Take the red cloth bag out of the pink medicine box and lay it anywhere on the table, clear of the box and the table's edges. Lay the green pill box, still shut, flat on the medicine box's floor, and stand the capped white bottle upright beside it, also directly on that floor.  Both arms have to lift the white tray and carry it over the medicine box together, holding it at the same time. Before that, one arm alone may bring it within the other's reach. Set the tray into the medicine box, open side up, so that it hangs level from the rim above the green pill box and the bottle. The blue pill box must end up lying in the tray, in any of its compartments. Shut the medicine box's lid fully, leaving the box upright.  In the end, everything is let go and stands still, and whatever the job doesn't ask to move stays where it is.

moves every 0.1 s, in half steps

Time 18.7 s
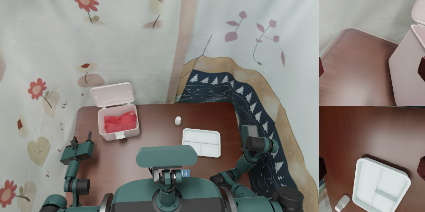C562 R601757338496592539509539409086e582758291 L394762346494536593593469518086e412764213

R472516493500486498500 L509486512498498502500
R445534481498474496500 L517478523494496504500
R416546468496462494500 L528466535490496505500
R400552463494452494500 L538462542486496507500
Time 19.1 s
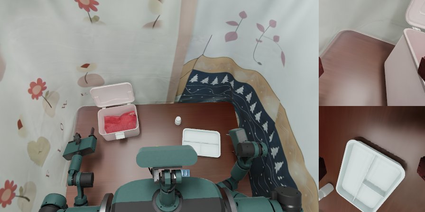C562 R588763334491592537532538413086e578762279 L398757352491541591594474521086e419767226

R394550455492448492500 L548462544484496507500
R394546451490448492500 L554468543480498507500
R395536447489444489500 L564476537474502509500
R395528443487442485500 L570482534470504508500
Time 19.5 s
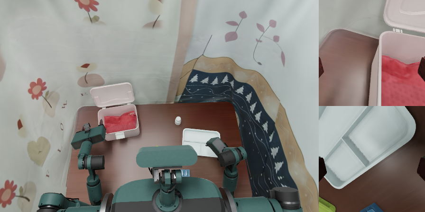C562 R565771324486595526568529433086e572763265 L411752360488556582596484525086e431767254

R395518437487442483500 L577484526466506508500
R397510433487440481500 L583486518462508506500
R399504431487438479500 L578486506460510504500
R401498431489440479500 L568482497462512502500
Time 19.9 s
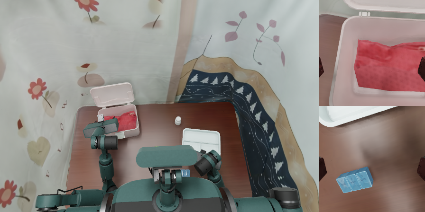C562 R543773310492599512595511470086e566760261 L427749362490576564598496521086e442756277

R417494440493448482500 L552484493468510500500
R435494449495458486500 L540488492474508501500
R454508464495472490500e473486477 L530492492480506501500
R471520479496482494500e487494473 L524494493486504499500
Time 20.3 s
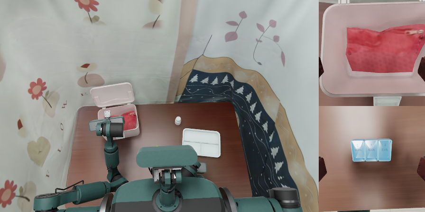C562 R530773301499600507600501499086e560757259 L434747361492586550599500516086e448747287

R489524489498494496500 L512498497492502500500
R498524496 L504500498
R502516498 L502502498
R502506498 L502504498
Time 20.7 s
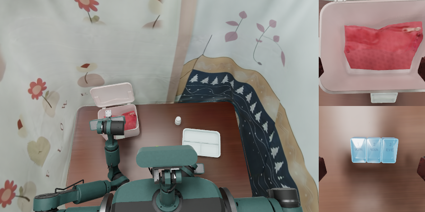C562 R529777300500600507600500501086e561758256 L435746361492587548599500516086e449745288

L502504498
L502504498
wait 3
R502526502 L502530506492500500460
R506550506500502502500 L503560514482500499460
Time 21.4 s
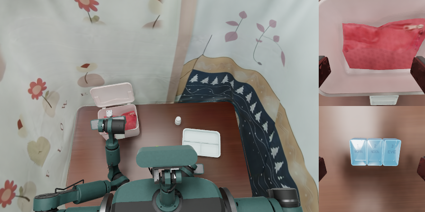C562 R529780301500600507600500500086e563759255 L436751362493590544599501515064e449746288

R508552504 L501586520476498497473
R504546500 L501606522470498496491
R502536500 L499608524470500494495
R502528500 L497602524474500493500
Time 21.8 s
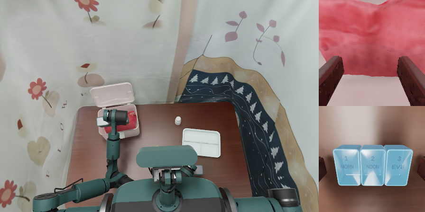C562 R530789301499600507600501500086e568761252 L436773366496597524599500515047e447746289

R500514500500502498460 L495582518486500495500
R500504500500502498460 L495564512
R500500500500500500460 L498548506
R500500500500500500460 L500538502
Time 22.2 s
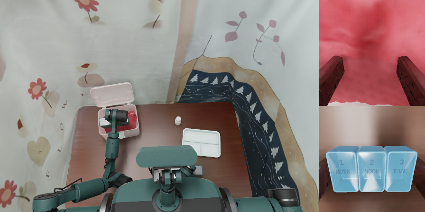C562 R530791301500600507600500499065e569762252 L436785369497598521599500515047e444748289

R500500500500500500460 L500528502
R500500500500500500460 L500520500
L500510500498500500460
L500504500498500500460
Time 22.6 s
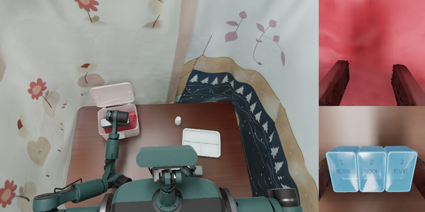C562 R530791301500600507600500499065e569762252 L436788370497598521599499515024e443749288

L498502500500500500468
L500500500500500500485
L500500500500500500494
L500502500500500500494
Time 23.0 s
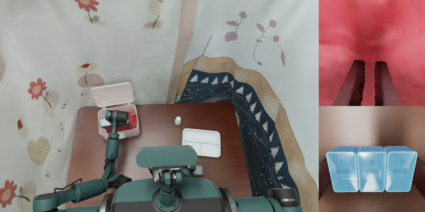C562 R530791301500600507600500499065e569761252 L436788370497598521599500515007e443748288

L500500500500500500494
R502472500 L500464500
R502442500 L500428500
R509452514 L500398500
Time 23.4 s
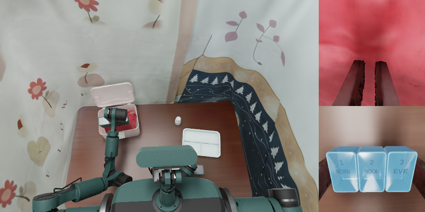C562 R530784301500600506600500499065e566760255 L435779368497598519599500516007e444745292

R519468529 L500374502
R543480556502504500490 L500366502
R560488579504506498490 L500366500504498500494
R571490596506508498490 L503380488516498503494
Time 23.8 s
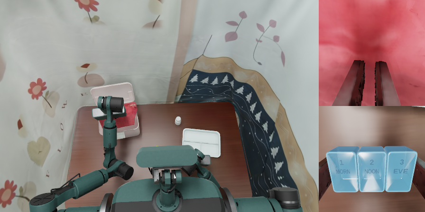C562 R540780314501600508600499496065e568760266 L435752368497597523599500516007e446735301

R577490604506508498490 L505396476528498505494
R579488606504506500490 L512428455528498507494
R579488608502506500490 L517450439526498507494
R571488600498504502490 L522474415518500503494
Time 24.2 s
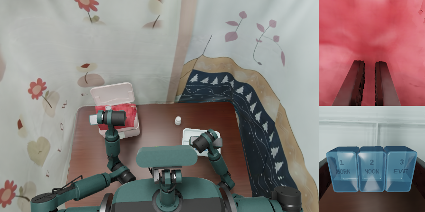C562 R557778336502600510600499492065e575759283 L438737357492591541598501518007e450737296

R563486591496504502490 L525490397510502501494
R546490572496504502490 L522514387500500498494
R533496552496502502490 L518532387494500498494e527534433
R520510531 L505556394490498497494e522542419
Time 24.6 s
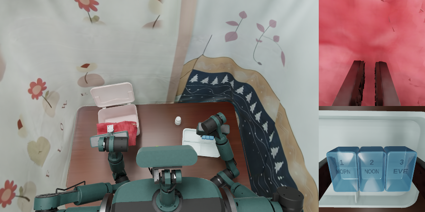C562 R566777350501600507599500490065e581756295 L442740334493591542599500517007e454745284

R509520514 L493576406486496495494
R502514504 L480596419484496497494
L474608429482496497494e490554381
L473618443484498497494e493544363
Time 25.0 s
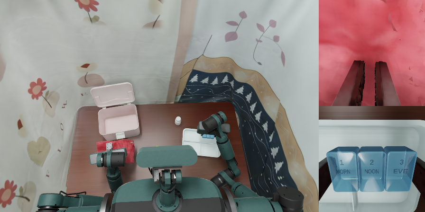C562 R566778351500600507599500489065e582756295 L438760319494595532598500519007e452756264

L476622453486496497494
L486606469490498499494
L493590484
L498566494
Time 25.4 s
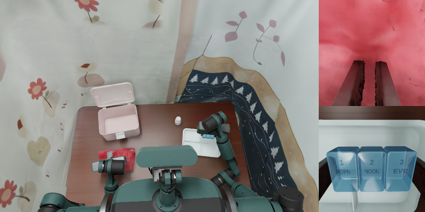C562 R566778352500600507599500489065e582756295 L436781313495596526598500521008e447762243

L498548494
L498524498500500500528e505496476
L498508498500500500528e511494489
L500500500500498500518
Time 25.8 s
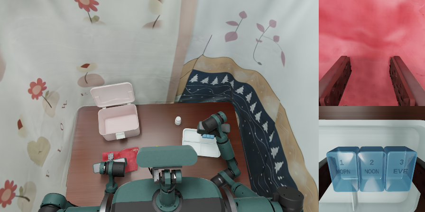C562 R566778352500600507599500489065e582756295 L436786313495596527598500521034e446762237

hold
hold
hold
hold
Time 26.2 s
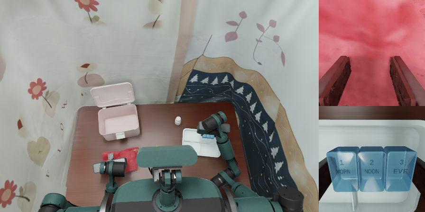C562 R566778352500600507599500489065e582756295 L436786313495596526598500521035e447761238

hold
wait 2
R502520500 L500468500
R502540502 L500436500
R500544500 L510434506500508500500
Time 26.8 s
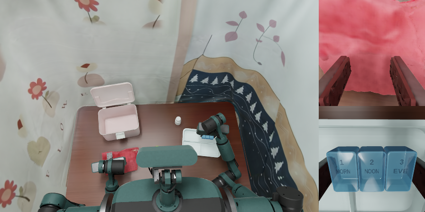C562 R566784352500600507599501490065e583757293 L436778313494597525598501520035e449760244

R500538500 L516444507500516500500
R502528500 L533462512498532500540
R500522498 L549480517496546500540e521484529
R500512498500500498514 L559492519496560502537e519486523
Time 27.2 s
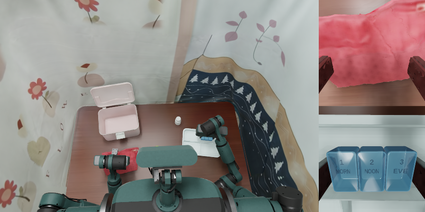C562 R566789352500600507599501490066e585759290 L444771315501597524600501491075e452758253

R500504500500500498511 L565496519496568502519
R500500500500500500507 L565498517496570502500
L563500517496568504500
L559500517498568504500
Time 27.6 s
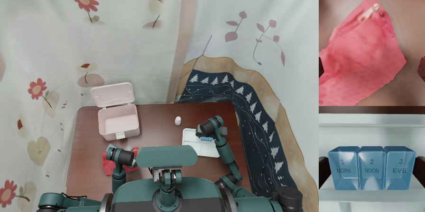C562 R566789352501600507599500490076e585759290 L458771319510598518582503442086e453757259

L557500517498570504500e509488528
L555500515498570506500e511486529
L555500515498568504500
L549500515498568504500
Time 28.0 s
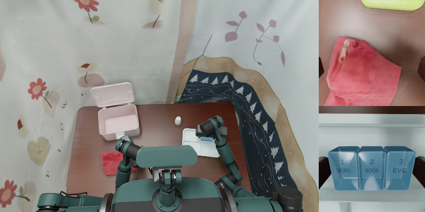C562 R566789352501600507599500490076e585759290 L469772322514599510541503409086e454754266

L547500514500568506500
L545500512500568506500
L544502510500570504500
L539502512502570504500
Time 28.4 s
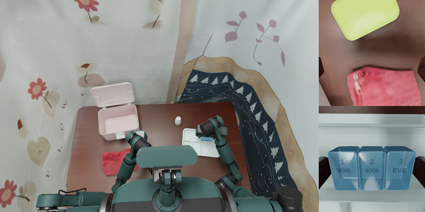C562 R566789352501600507599500490076e585759290 L479772324513599502488504401086e452752274

L537502512502570506500
L536500510502568506500
L534500508502568506500
L532502508502570506500
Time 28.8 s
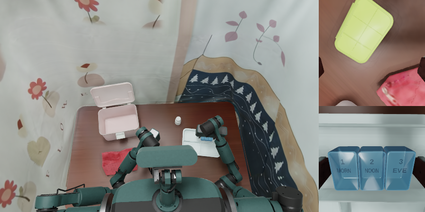C562 R566789352501600507599500490076e585759290 L487772326509600497440503420086e450750282

L530502508502570506500
L524502505502560506500
L520504503502554506500
L514512503502540504500
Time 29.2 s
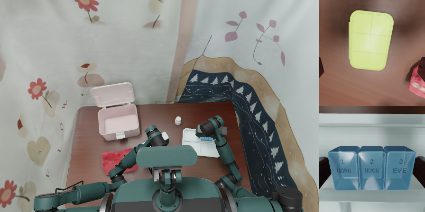C562 R566789352501600507599500490076e585759290 L492774326503600496411501454086e448747288

L510522503502528502500
L504526500502514502500
L500526500e501510484
L500514500e505508484
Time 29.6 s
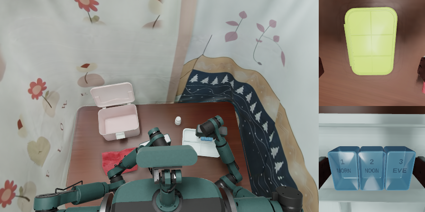C562 R566789352501600507599500490076e585759290 L492778327501600497407500463086e447748288

L500504498
hold
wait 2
R500470500 L500524502500498498500
R500442498 L500546504498496498500
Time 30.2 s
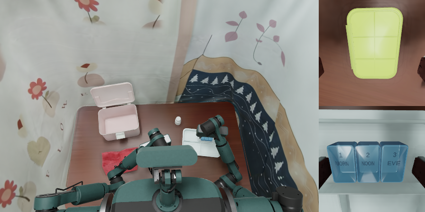C562 R567786351501600506599499490076e584759290 L493781327503600497408501462086e447749287

R504446492504500500500 L498548502
R509460482508500500500 L500540500
R522476463516500499500 L500532498
R533488448524500497500 L500524498e505508480
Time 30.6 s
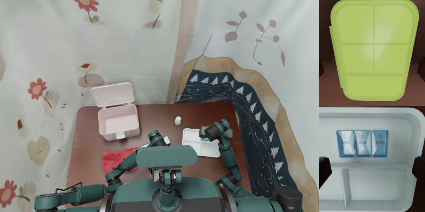C562 R570778346501599516599500490076e585760287 L493789327503600496408501461086e444751285

R547486436526502495460 L500514500500500500460e511504481
R556480431528502495460 L500504498500498500460
R545478442522500497463 L500500500500500500460
R534478454516498499481 L500500500500500500460
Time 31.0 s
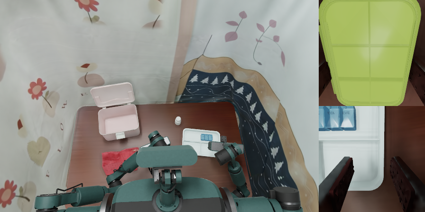C562 R580773333504594533599500489031e593766272 L493791327502600496408501461063e446752283

R521498475508498498492 L500500500500500500460
R513516487504500500500 L500500500500500500460
R506522496 Le511500489
R502522502e525504481 Le513500487
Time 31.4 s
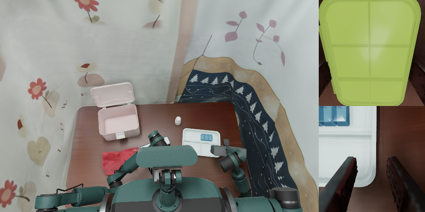C562 R582776331503593537599500490027e598768265 L493790327503600497408501461063e446752282

R500512502e518502493
hold
hold
hold
R502522502500500498500 L500470500
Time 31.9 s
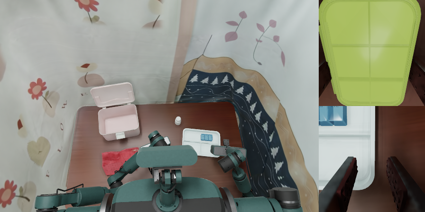C562 R582778331504593537599500490027e600768264 L493790327502600496408501461063e448751282

R502542506 L500440500
R504546504 L503436520498482502490
R502540504500500498500 L502442540496464506490
R500528504 L501442552494446506490
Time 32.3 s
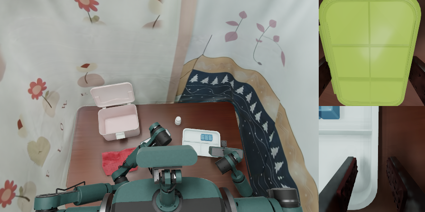C562 R582786333505593537600499490027e603768258 L493778332501600493417497444063e454743287

R502522504 L503440562492434506490
R502512502500502500474 L499440558494432504490
R500504500500502500474 L495440550496430500490
R500502500500500500489 L488444541500430498490
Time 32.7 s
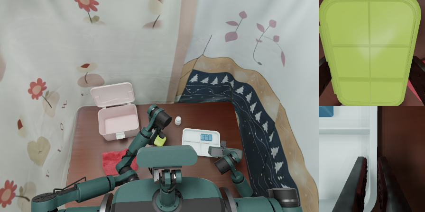C562 R582788333505593537599499489008e604769257 L492766344503599490458492410063e460730294

R500500498500500500493 L482450533502432498490e499474522
R500500498500500500493 L473456529502430498490e491488518
R500500500500500500493 L465460528504432498490
L455470526508432496490
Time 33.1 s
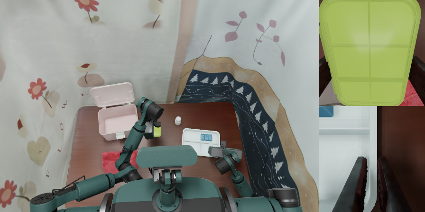C562 R582788333505593537599499489008e604769256 L485756350509599496509495401063e460727296

L445480523508430494490
L431490527508430496490
L420492532508430500490e474522509
L404496543504432504490e459510528
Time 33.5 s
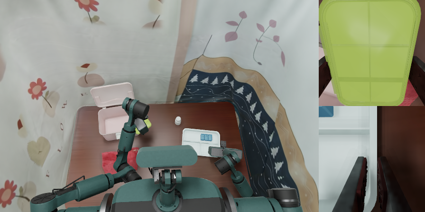C562 R582788333505593537599499489008e604769256 L470754357510599507559500419063e457730297

L391496555500436506490
L399496557496446506490
L411498554492458506490
L432502541494470506490
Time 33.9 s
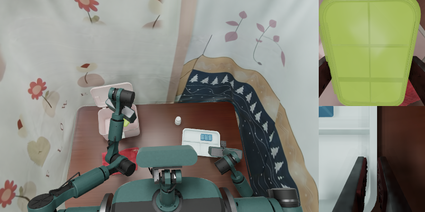C562 R582788333505593537599499489008e604769256 L450754368503600506584501446063e448727305

L452504530496480504490
L473514517496488502490
L486518509498494500490e478510507
L494514502e484510503
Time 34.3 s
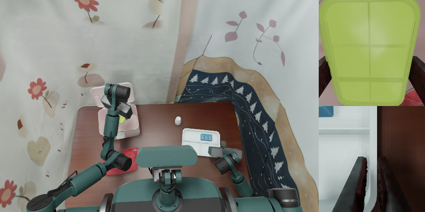C562 R582788333505593537599499489008e604769256 L445756371502600504588500453063e444726309

L496506500
hold
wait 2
L500530500
L500560500
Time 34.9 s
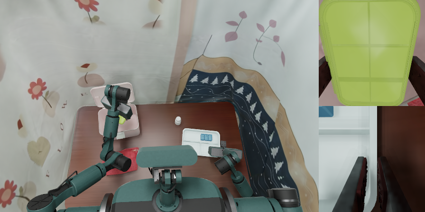C562 R582788333505593537599499489008e604769256 L445760372502600504588500453063e443728307

L500586498
L500606498
L500598496
L498582496
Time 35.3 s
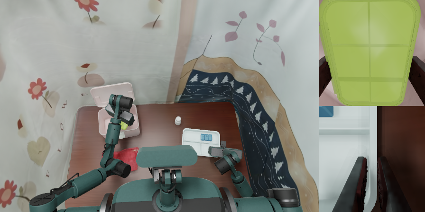C562 R582788333505593537599499489008e604769256 L445780371502600503588500453063e441737302

L498562498e481528485
L500548498e482522491
L500534500
L500526500
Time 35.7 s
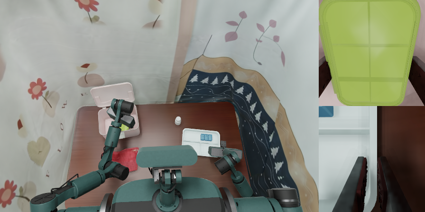C562 R582788333505593537599499489008e604769256 L445789372502600504588500453063e439741300

L500514500500500500514
L500504498500500500512
L500500498500500500508
hold
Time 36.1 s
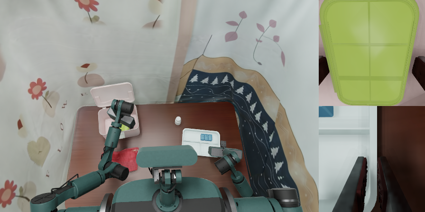C562 R582788333505593537599499489008e604769256 L445790371502600504588500453076e439741300

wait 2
L500464500
L500428500
L502394504
L502378502
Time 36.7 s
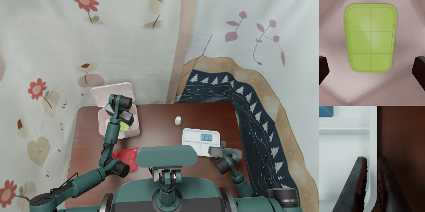C562 R582788333505593537599499489008e604769256 L445774371502600503588500453076e441736303

L518390507514496503500
L530412510524492505500
L552438511536488508487
L569452516548484510487
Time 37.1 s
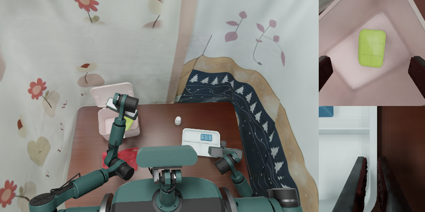C562 R582788333505593537599499489008e604769256 L452755374495597525591514462067e447734301

L587476516554492509494
L595490519556498505500e514562431
L601516519552506495500e492572427
L603534521551516489500
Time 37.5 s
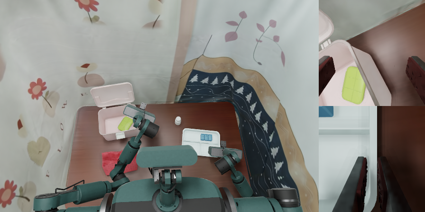C562 R582788333505593537599499489008e604769256 L474754379497578562592527470064e450746287

L599544517539524480500
L597546513529532475500
L602544505514538471500
L608544497502544468500
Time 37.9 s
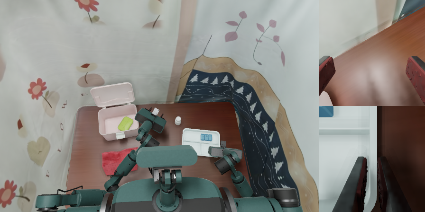C562 R582788333505593537599499489008e604769256 L496763381529564571586515452064e444755278

L603524487483540481500
L597510475468536496500
L588492470466526508500
L576484466463518520500
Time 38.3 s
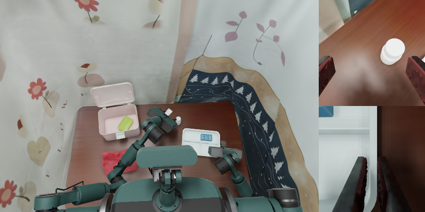C562 R582788333505593537599499489008e604769256 L515767376542578546573502431064e449747287

L555488477475512517500
L535500490487506511500
L516518499494502506500
L510520505
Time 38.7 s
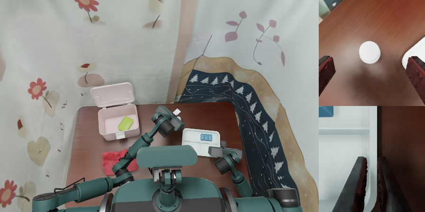C562 R582788333505593537599499489008e604769256 L522768373538585537569500428064e455737293

L504512504
L500504500
hold
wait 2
L505532510
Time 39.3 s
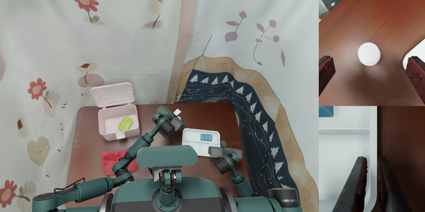C562 R582788333505593537599499489008e604769256 L523770374539585537569500428064e455737293

L509564518
L509566516
L509556514
L507542510
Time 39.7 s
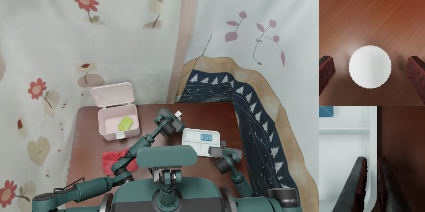C562 R582788333505593537599499489008e604769256 L525783377538585537569500428064e454738294

L506530506
L504514502500500500460
L500504500500500500460
L500500500500500500460
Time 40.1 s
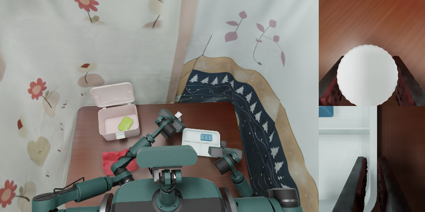C562 R582788333505593537599499489008e604769256 L525786378538585537569500428033e453737294

L500500500500500500468
L500500500500500500469
L500500500500500500469
L500470500
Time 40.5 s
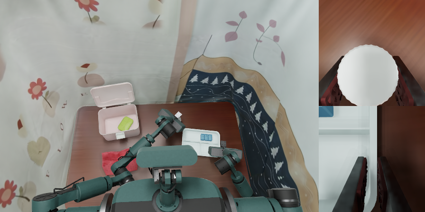C562 R582788333505593537599499489008e604769256 L525785378538585536570500428033e454737294

L500442500
L480440505500492500490
L462446506500484502490
L429444508498470502490
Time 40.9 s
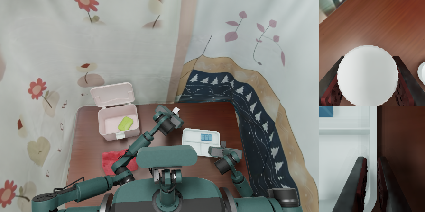C562 R582788333505593537599499489008e604769256 L519772379534585540576500435033e454736294

L405442511498460502490
L395446509498458502490
L390444506498456502490e486510503
L390448504500454502490e486508505
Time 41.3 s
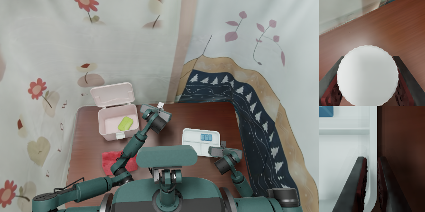C562 R582788333505593537599499489008e604769256 L496760380519586547593500463033e453738294

L388450504502454502490
L384456502500454500490
L382460500500452500490
L380468498502452500490
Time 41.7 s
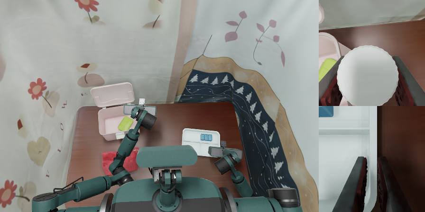C562 R582788333505593537599499489008e604769256 L472751381501586551600500498033e450739295

L378472496502454500490
L378480494502454500490
L376486494502454500490
L388496494502460500490
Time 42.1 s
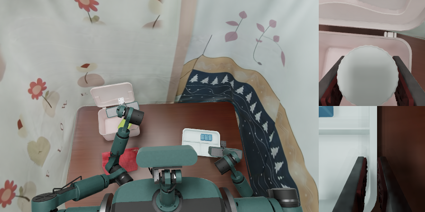C562 R582788333505593537599499489008e604769256 L446747379484586549595500531033e446740297

L400500495502464500490
L424506496500472502490
L446510497500480502490
L470516498500490500490
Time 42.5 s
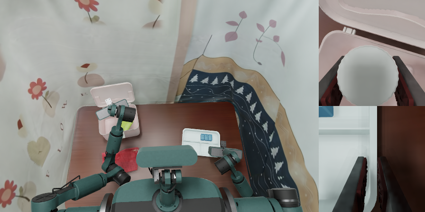C562 R582788333505593537599499489008e604769256 L431748379475585546588500548033e442742298

L486522499
L496514500
L498504500
hold
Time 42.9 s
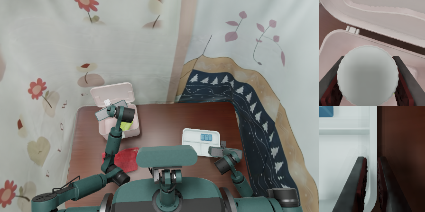C562 R582788333505593537599499489008e604769256 L430751379474585546587500549033e441744296

hold
L500530500
L500558500
L500590496
L500604498
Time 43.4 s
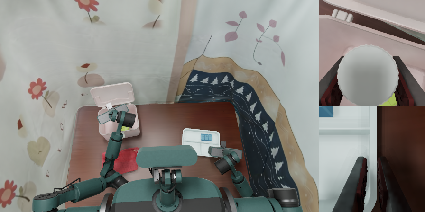C562 R582788333505593537599499489008e604769256 L430764379474585546587500549033e439749291

L498600496
L498584496
L500562498
L500548498
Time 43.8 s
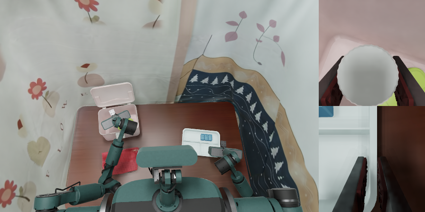C562 R582788333505593537599499489008e604769256 L430780379474585546587500549033e437755283

L498534500
L498526500
L500512500500498500514
L500504500500498500513
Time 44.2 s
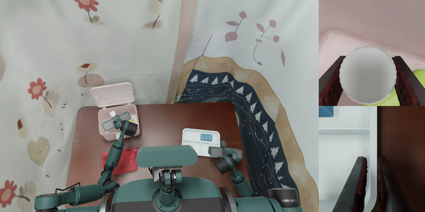C562 R582788333505593537599499489008e604769256 L430784379474585546587500549041e436756282

L500500500500500500509
hold
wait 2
R472494505510500499507 L500466500
R443488509518500499500 L500434500
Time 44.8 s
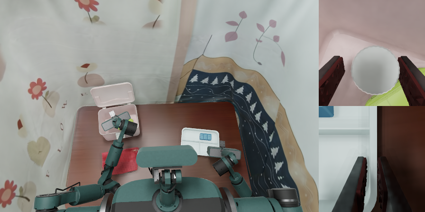C562 R579787334506591541599498489009e603768255 L430780378474586545587500550046e437755284

R419492510524500499500 L502402502
R409496511528502497500 L502386500
R409500509530502496500 L508404496
R407500511532500496500 L516424493500504500500
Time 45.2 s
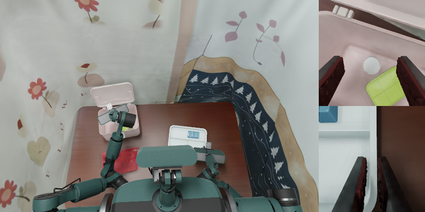C562 R560787336509580560599499487009e598768250 L431760378474585545587500549046e441748291

R409498511534500496500 L539450478498512498495
R411498512536498496500 L556470463496514498495
R437502509532494496500 L581482446494522498494
R468502506526494497500 L597492437492528498494
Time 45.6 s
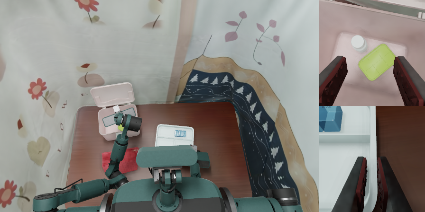C562 R544786339509562578599499489009e597768248 L445753369481587546593501537040e447746290

R492504500520496497500 L606500433490530495494
R510504499514498499500 L607504435490532495494
R508504498506498500514 L607518437490532497494
R502504498500500500505 L607530439490532499494
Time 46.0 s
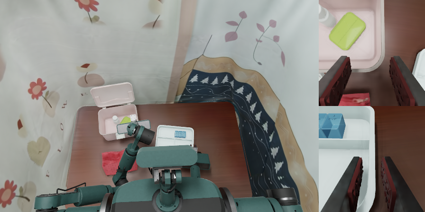C562 R545787339508555583600499491017e602768247 L468755356493590543599500514033e454746282

L601546441490530499494
L597556443490528497494
L583560450492524500494
L568562457494518500500
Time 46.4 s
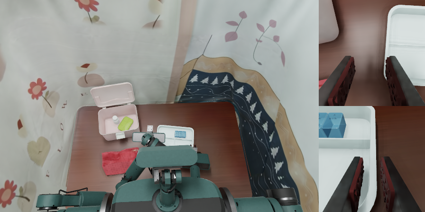C562 R545787338508555583600499491015e601768247 L487766345502593538600500495026e457749273

L543556474496510500500
L525548487498506500500
L510536497
L502530502
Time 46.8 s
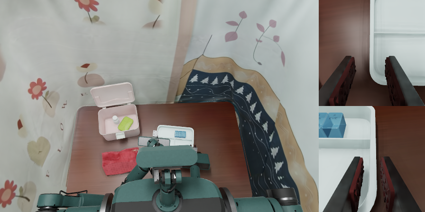C562 R545787338508555583600499491015e601768247 L492775343504593537600500491026e456752269

L500514502e507498488
Le510496491
hold
hold
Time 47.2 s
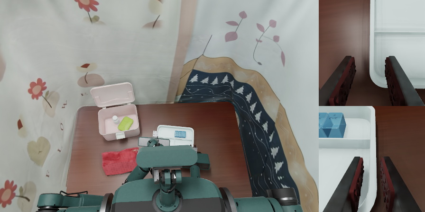C562 R545787338508555583600499491015e601768247 L492776342503593536600500491026e456752267

hold
R502500500500500500486 L501522512498502500500
R500502500500500500486 L503544522
R500502500500500498493 L501546518
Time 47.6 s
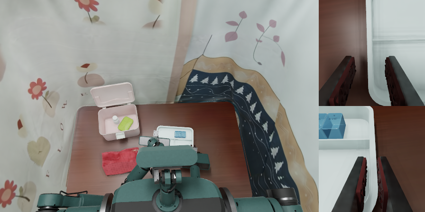C562 R545787338508555583600499490009e601768246 L492782345504593535599500490026e455753267

R500502500500500500493 L501540512
R500502500500498500493 L500532508
L500524506
L500512502500500500475e509498488
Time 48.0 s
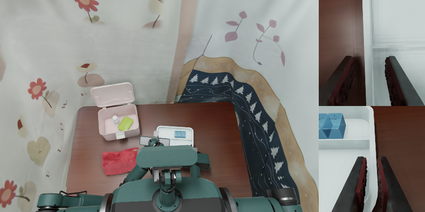C562 R545787339508555583600499491009e602768247 L492788347504593536599500490019e454754267

L500504500500502500475e511496489
L502502498498500500489
L500500498500500500493
L500500500500502500493
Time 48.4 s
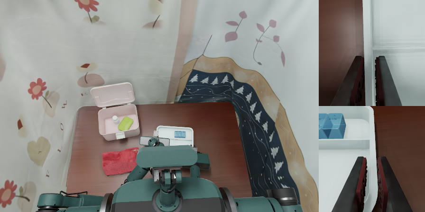C562 R544787339508555583600500491009e601768247 L492788347504593536600499490008e455753266

L500502500500502500493
hold
R500468500 L500468500
R498438500 L498438500
R476424503502502500493 L478426505
R456422506500504500493 L457424512500502500493
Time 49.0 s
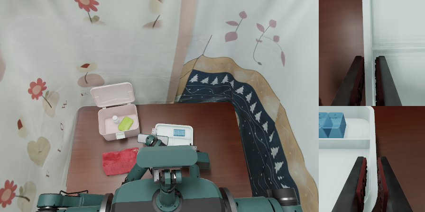C562 R541776338508556582600499491009e593767249 L489777347504594535599499489008e457751269

R440422507500504498493 L441422515500504500493
R427420508 L431420517
R421420512500502498493 L425422518
R419422516 L423426518500502500493
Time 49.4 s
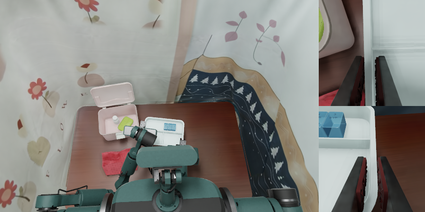C562 R526759340511556582599497489009e572762256 L474760351505594534599500487008e456747278

R415430524 L415432520502498500493
R410438528502496500493 L411438522502494500493
R406450535502490500493 L405450519500490500493
R404460543500486500493 L403460519500488500493e461486554
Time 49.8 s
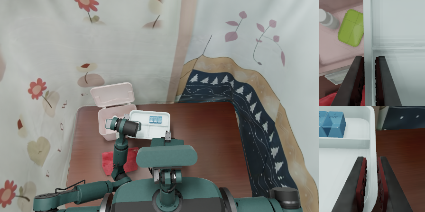C562 R506748346507555583600497493009e555753265 L454749354503594535600500492008e452743289

R401474547500484500493 L399478519502484500493e456496544
R401486549500482500493 L397490519502482500493
R401502551500480500493 L401502517500480500493
R403510551502480502493 L401510515500480500493
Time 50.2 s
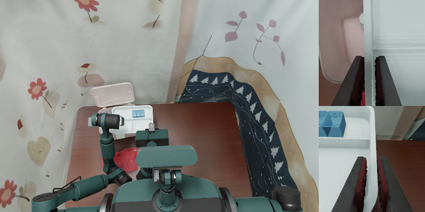C562 R486747357496556583600497507009e547744272 L433748358498594535600500506008e443743296

R407514547502480502493 L407516511502480500493
R412514546500482502493 L413516512502482500493
R434516535500486502493 L435520509500486500493
R457518522500490502493 L458522506500490500493
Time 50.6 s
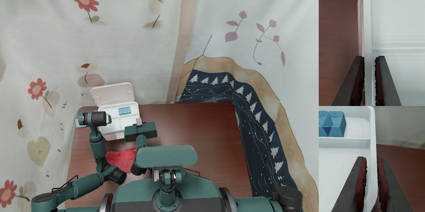C562 R470751365485556582598499519009e543738278 L417751360494593535598500518008e436745297

R477520511 L478524503
R492524504 L492526500
R498514502 L498516500
L500506500
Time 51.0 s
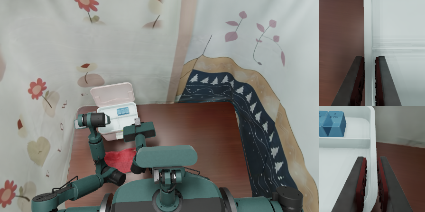C562 R468755366484556581598499520009e543738279 L415755360493593535598500519008e435748295

hold
hold
R498508500 L498510502
R498520500 L496522502
R498524500 L498524500
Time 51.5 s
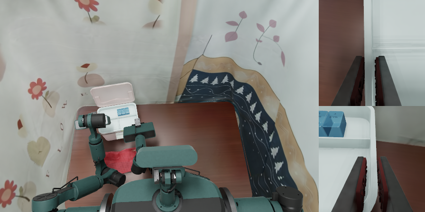C562 R467757367484556581598499520009e543738279 L415757361494593536598500519008e434749294

R500522500 L500524500
R500512500 L500514500
hold
hold
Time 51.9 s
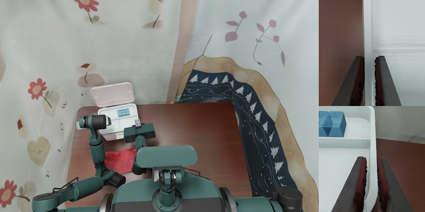C562 R468760367484556581598499520009e543739279 L415760361494593536598499519008e434750292

hold
R500500500500500500515 L498500500500500500515
R500498500502500500515 L498500500500500500515
R500500500500500500508 L500500500500500500508
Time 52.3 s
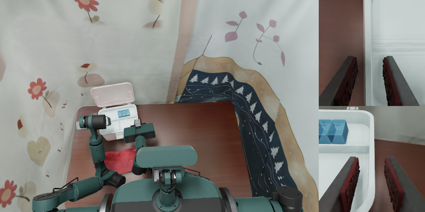C562 R467759367484555582598499520023e543739279 L415760361494593535598500518022e434750292

hold
hold
hold
R503476490 L502474496
R505456478 L502448492
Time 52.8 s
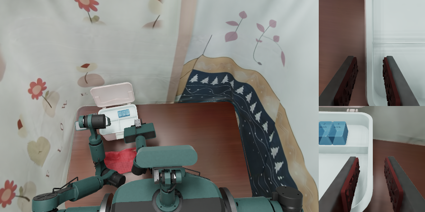C562 R468756365484556582598498520023e544739278 L415757359494594534598500519022e434749293

R523466483500504500540 L516454507506500500500
R538482494498508500540 L529466519510500501500
R572496506494514498540 L556470543518498503500
R599504513492518498531 L575470562526498505500
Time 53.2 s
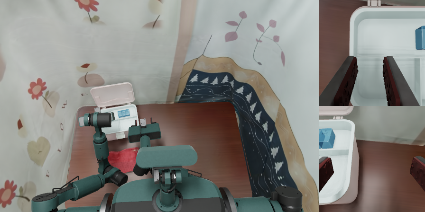C562 R479752364490558581599498513078e546742277 L423749367491589545598500520022e439746295

R619510516490520497514 L589468567530500508500
R625508514490520497500e531532490 L593464569532500508500
R627506514490518499500e531532486 L597462569532500508500
R626506510490518501500 L597460567534500508500
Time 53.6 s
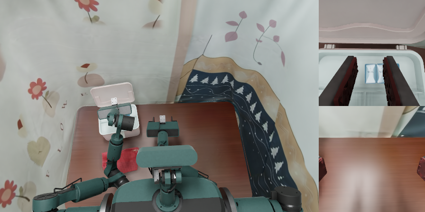C562 R505753367502563577600498499086e553749276 L443741382487575564598500520022e445745292

R628506510492518502500 L587464558532502508500
R624504510492516502500 L576470550528502507500
R608504507492512504500 L556476539524502505500
R596504507494510504500 L543482530518504503500
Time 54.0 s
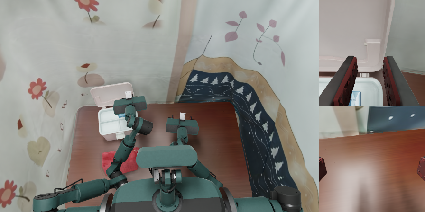C562 R530754369509568573599499489086e560754277 L458734392485561578598500519022e447745291

R570502506496508502500 L531488520512502503500
R552502505498506502500 L523490515510500503500
R526502501 L512494509
R506500500 L502498502
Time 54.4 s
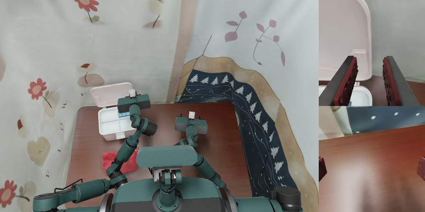C562 R539754370511569572599500485086e564756277 L462733394485556581598500519022e447745292

hold
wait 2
L497508514
L495516528498500498500
L494520532
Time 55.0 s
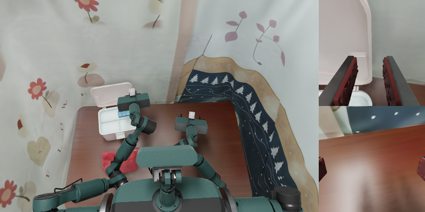C562 R539754370511569572599500485086e564756277 L461736398485557581598500519022e446745292

L494516530
L495514524
L497512518
L498506508500500500495
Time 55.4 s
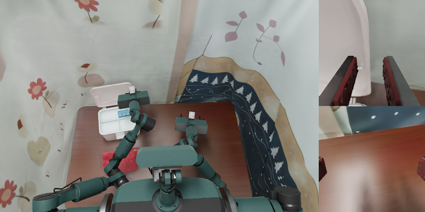C562 R539754370511569572599500485086e564756277 L461738402485557581598500519021e445744294

L498500502500500500495
L500500500500500500495
L500500500500500500495
L500500500500500500495
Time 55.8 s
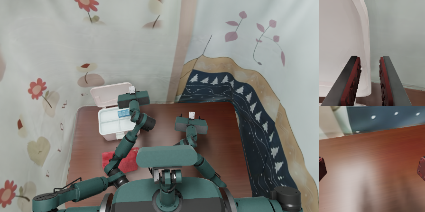C562 R539754370511569572599500485086e564756277 L460738402485557581598500519015e444744294

L500500500500500500495
L500500500500500500495
L500500500500500500495
L500500500500500500495
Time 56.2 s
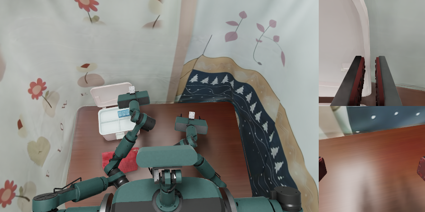C562 R539754370511569572599500485086e564756277 L460738402485557581598500519007e444744294

L500500500500500500495
L500500500500500500495
hold
hold
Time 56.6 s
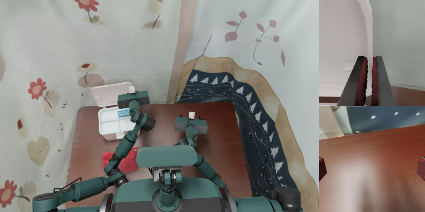C562 R539754370511569572599500485086e564756277 L460738402485557581598500519004e444745293

L502498492510500503500
L503496482522500505508
L503498478524500505500
L503500480524500505500
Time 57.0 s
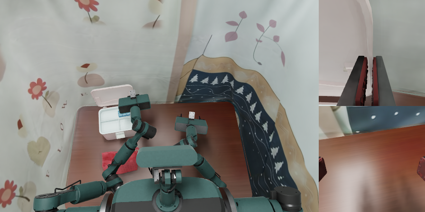C562 R539754370511569572599500485086e564756277 L461737399483544588598499519004e441751288

L503502484518500505500
L503500488514502505500
L500500494508500502500
hold
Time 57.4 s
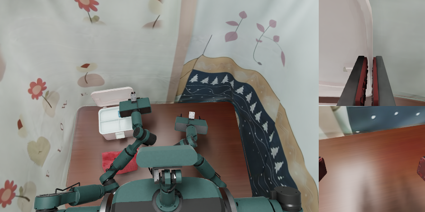C562 R539754370511569572599500485086e564756277 L462737397483536592598500518004e437755285

hold
hold
hold
L498500498500500500517
L500500500500500500517
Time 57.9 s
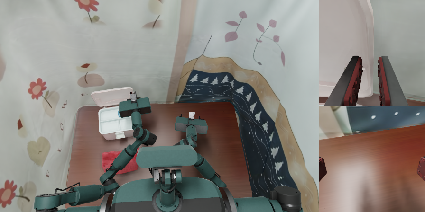C562 R539754370511569572599500485086e564756277 L461737397483536592598500518017e437755285

L500500500500500500507
hold
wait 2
L503490476
L506480454
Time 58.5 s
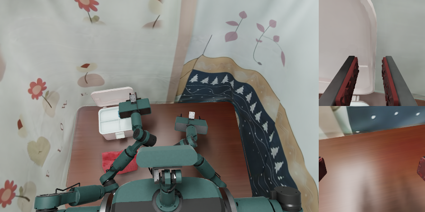C562 R539754370511569572599500485086e564756277 L462735394483536592598500519020e438755284

L494462460496500496500
L477446473492498492500
L452420490490498492480
L436404501488500491480
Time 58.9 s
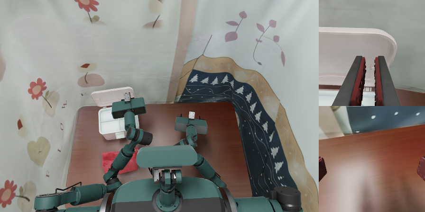C562 R539754370511569572599500485086e564756277 L454723389484543589598498519004e442750287

L423404516490498492493e527438561
L414412528492498496500e517432567
L420440528490500499500
L425460524488500499500
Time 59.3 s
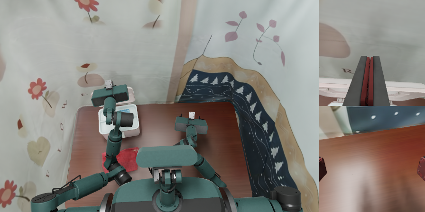C562 R539754370511569572599500485086e564756277 L437708394484550585598497520000e445738300

L433496511478500499500
L438522501470502498500
L446546501466502496500
L454560506468502494500e483476523
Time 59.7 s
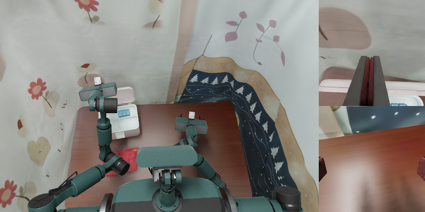C562 R539754370511569572599500485086e564756277 L425715395486568572598500519000e441730308

L467562522480502497500
L480556537492500500500
L488544533
L493532528
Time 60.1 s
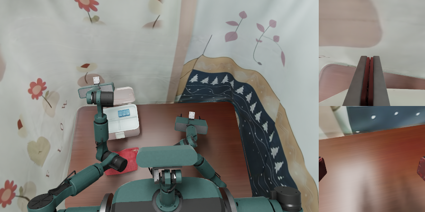C562 R539754370511569572599500485086e564756277 L420725401487573567598500519000e438731309

L497516514
L498504502
L500500500
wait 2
L506492470
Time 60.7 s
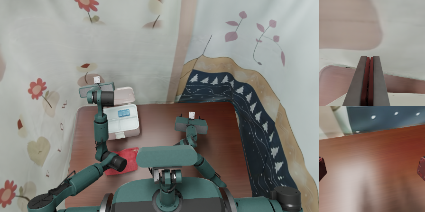C562 R539754370511569572599500485086e564756277 L420726401487573567598500519000e438732308

L511484442
L518490423
L519498411
L519514409
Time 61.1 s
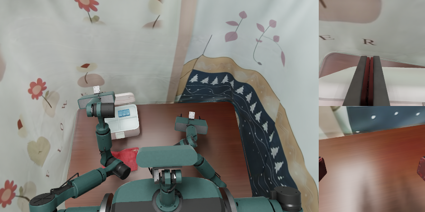C562 R539754370511569572599500485086e564756277 L423724385487572568598500519000e443736302

L519526411
L516542415
L516552419
L514562429
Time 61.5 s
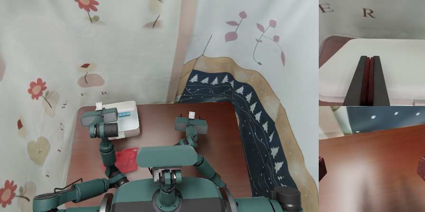C562 R539754370511569572599500485086e564756277 L427733367487572568598500519000e446747289

L513572437
L509578448
L506580458
L505566472
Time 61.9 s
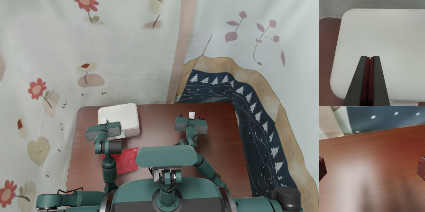C562 R539754370511569572599500485086e564756277 L429748357487573567598500519000e443758273

L503552482
L503536490
L502530494
L500516498
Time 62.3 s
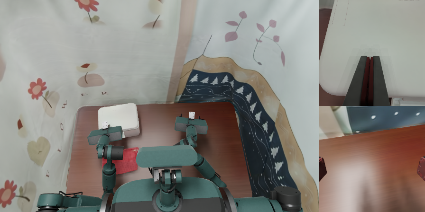C562 R539754370511569572599500485086e564756277 L429755355487573567598500519000e441762265

L500504498
hold
hold
L500476494
L499450488498500498500
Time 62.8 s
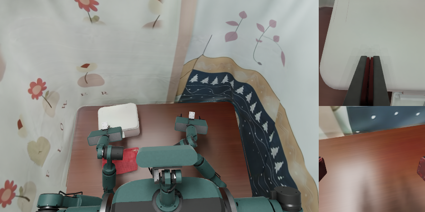C562 R539754370511569572599500485086e564756277 L429753354487574566598500519000e441761266

L500440464496500496540
L501442442496500496540
L501454448496500498540
L500464462496500498540
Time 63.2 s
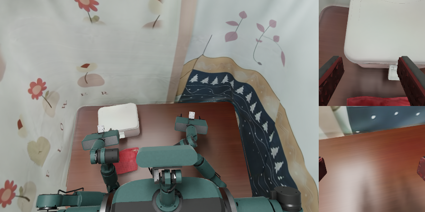C562 R539754370511569572599500485086e564756277 L429742344488576564598499519056e446756274

L501480482498500498539
L500494496500500500523e510494499
L500500500502500500505e508498492
hold
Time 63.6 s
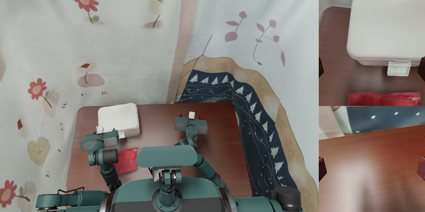C562 R539754370511569572599500485086e564756277 L429740343489576564598499519086e448754276

hold
hold
hold
hold
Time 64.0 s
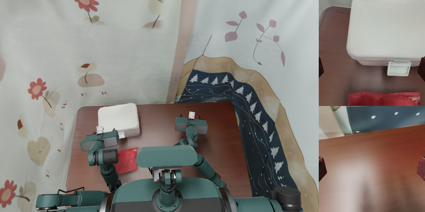C562 R539754370511569572599500485086e564756277 L429740343489576564598499519086e448754276

hold
hold
hold
hold
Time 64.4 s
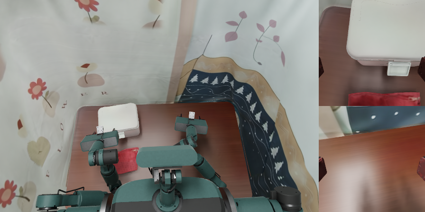C562 R539754370511569572599500485086e564756277 L429740343489576564598499519086e448754276

hold
hold
hold
hold
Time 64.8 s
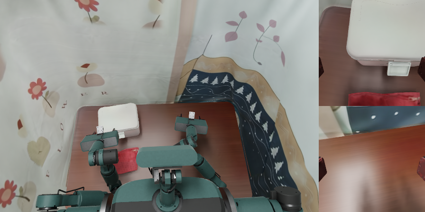C562 R539754370511569572599500485086e564756277 L429740343489576564598499519086e448754276

done
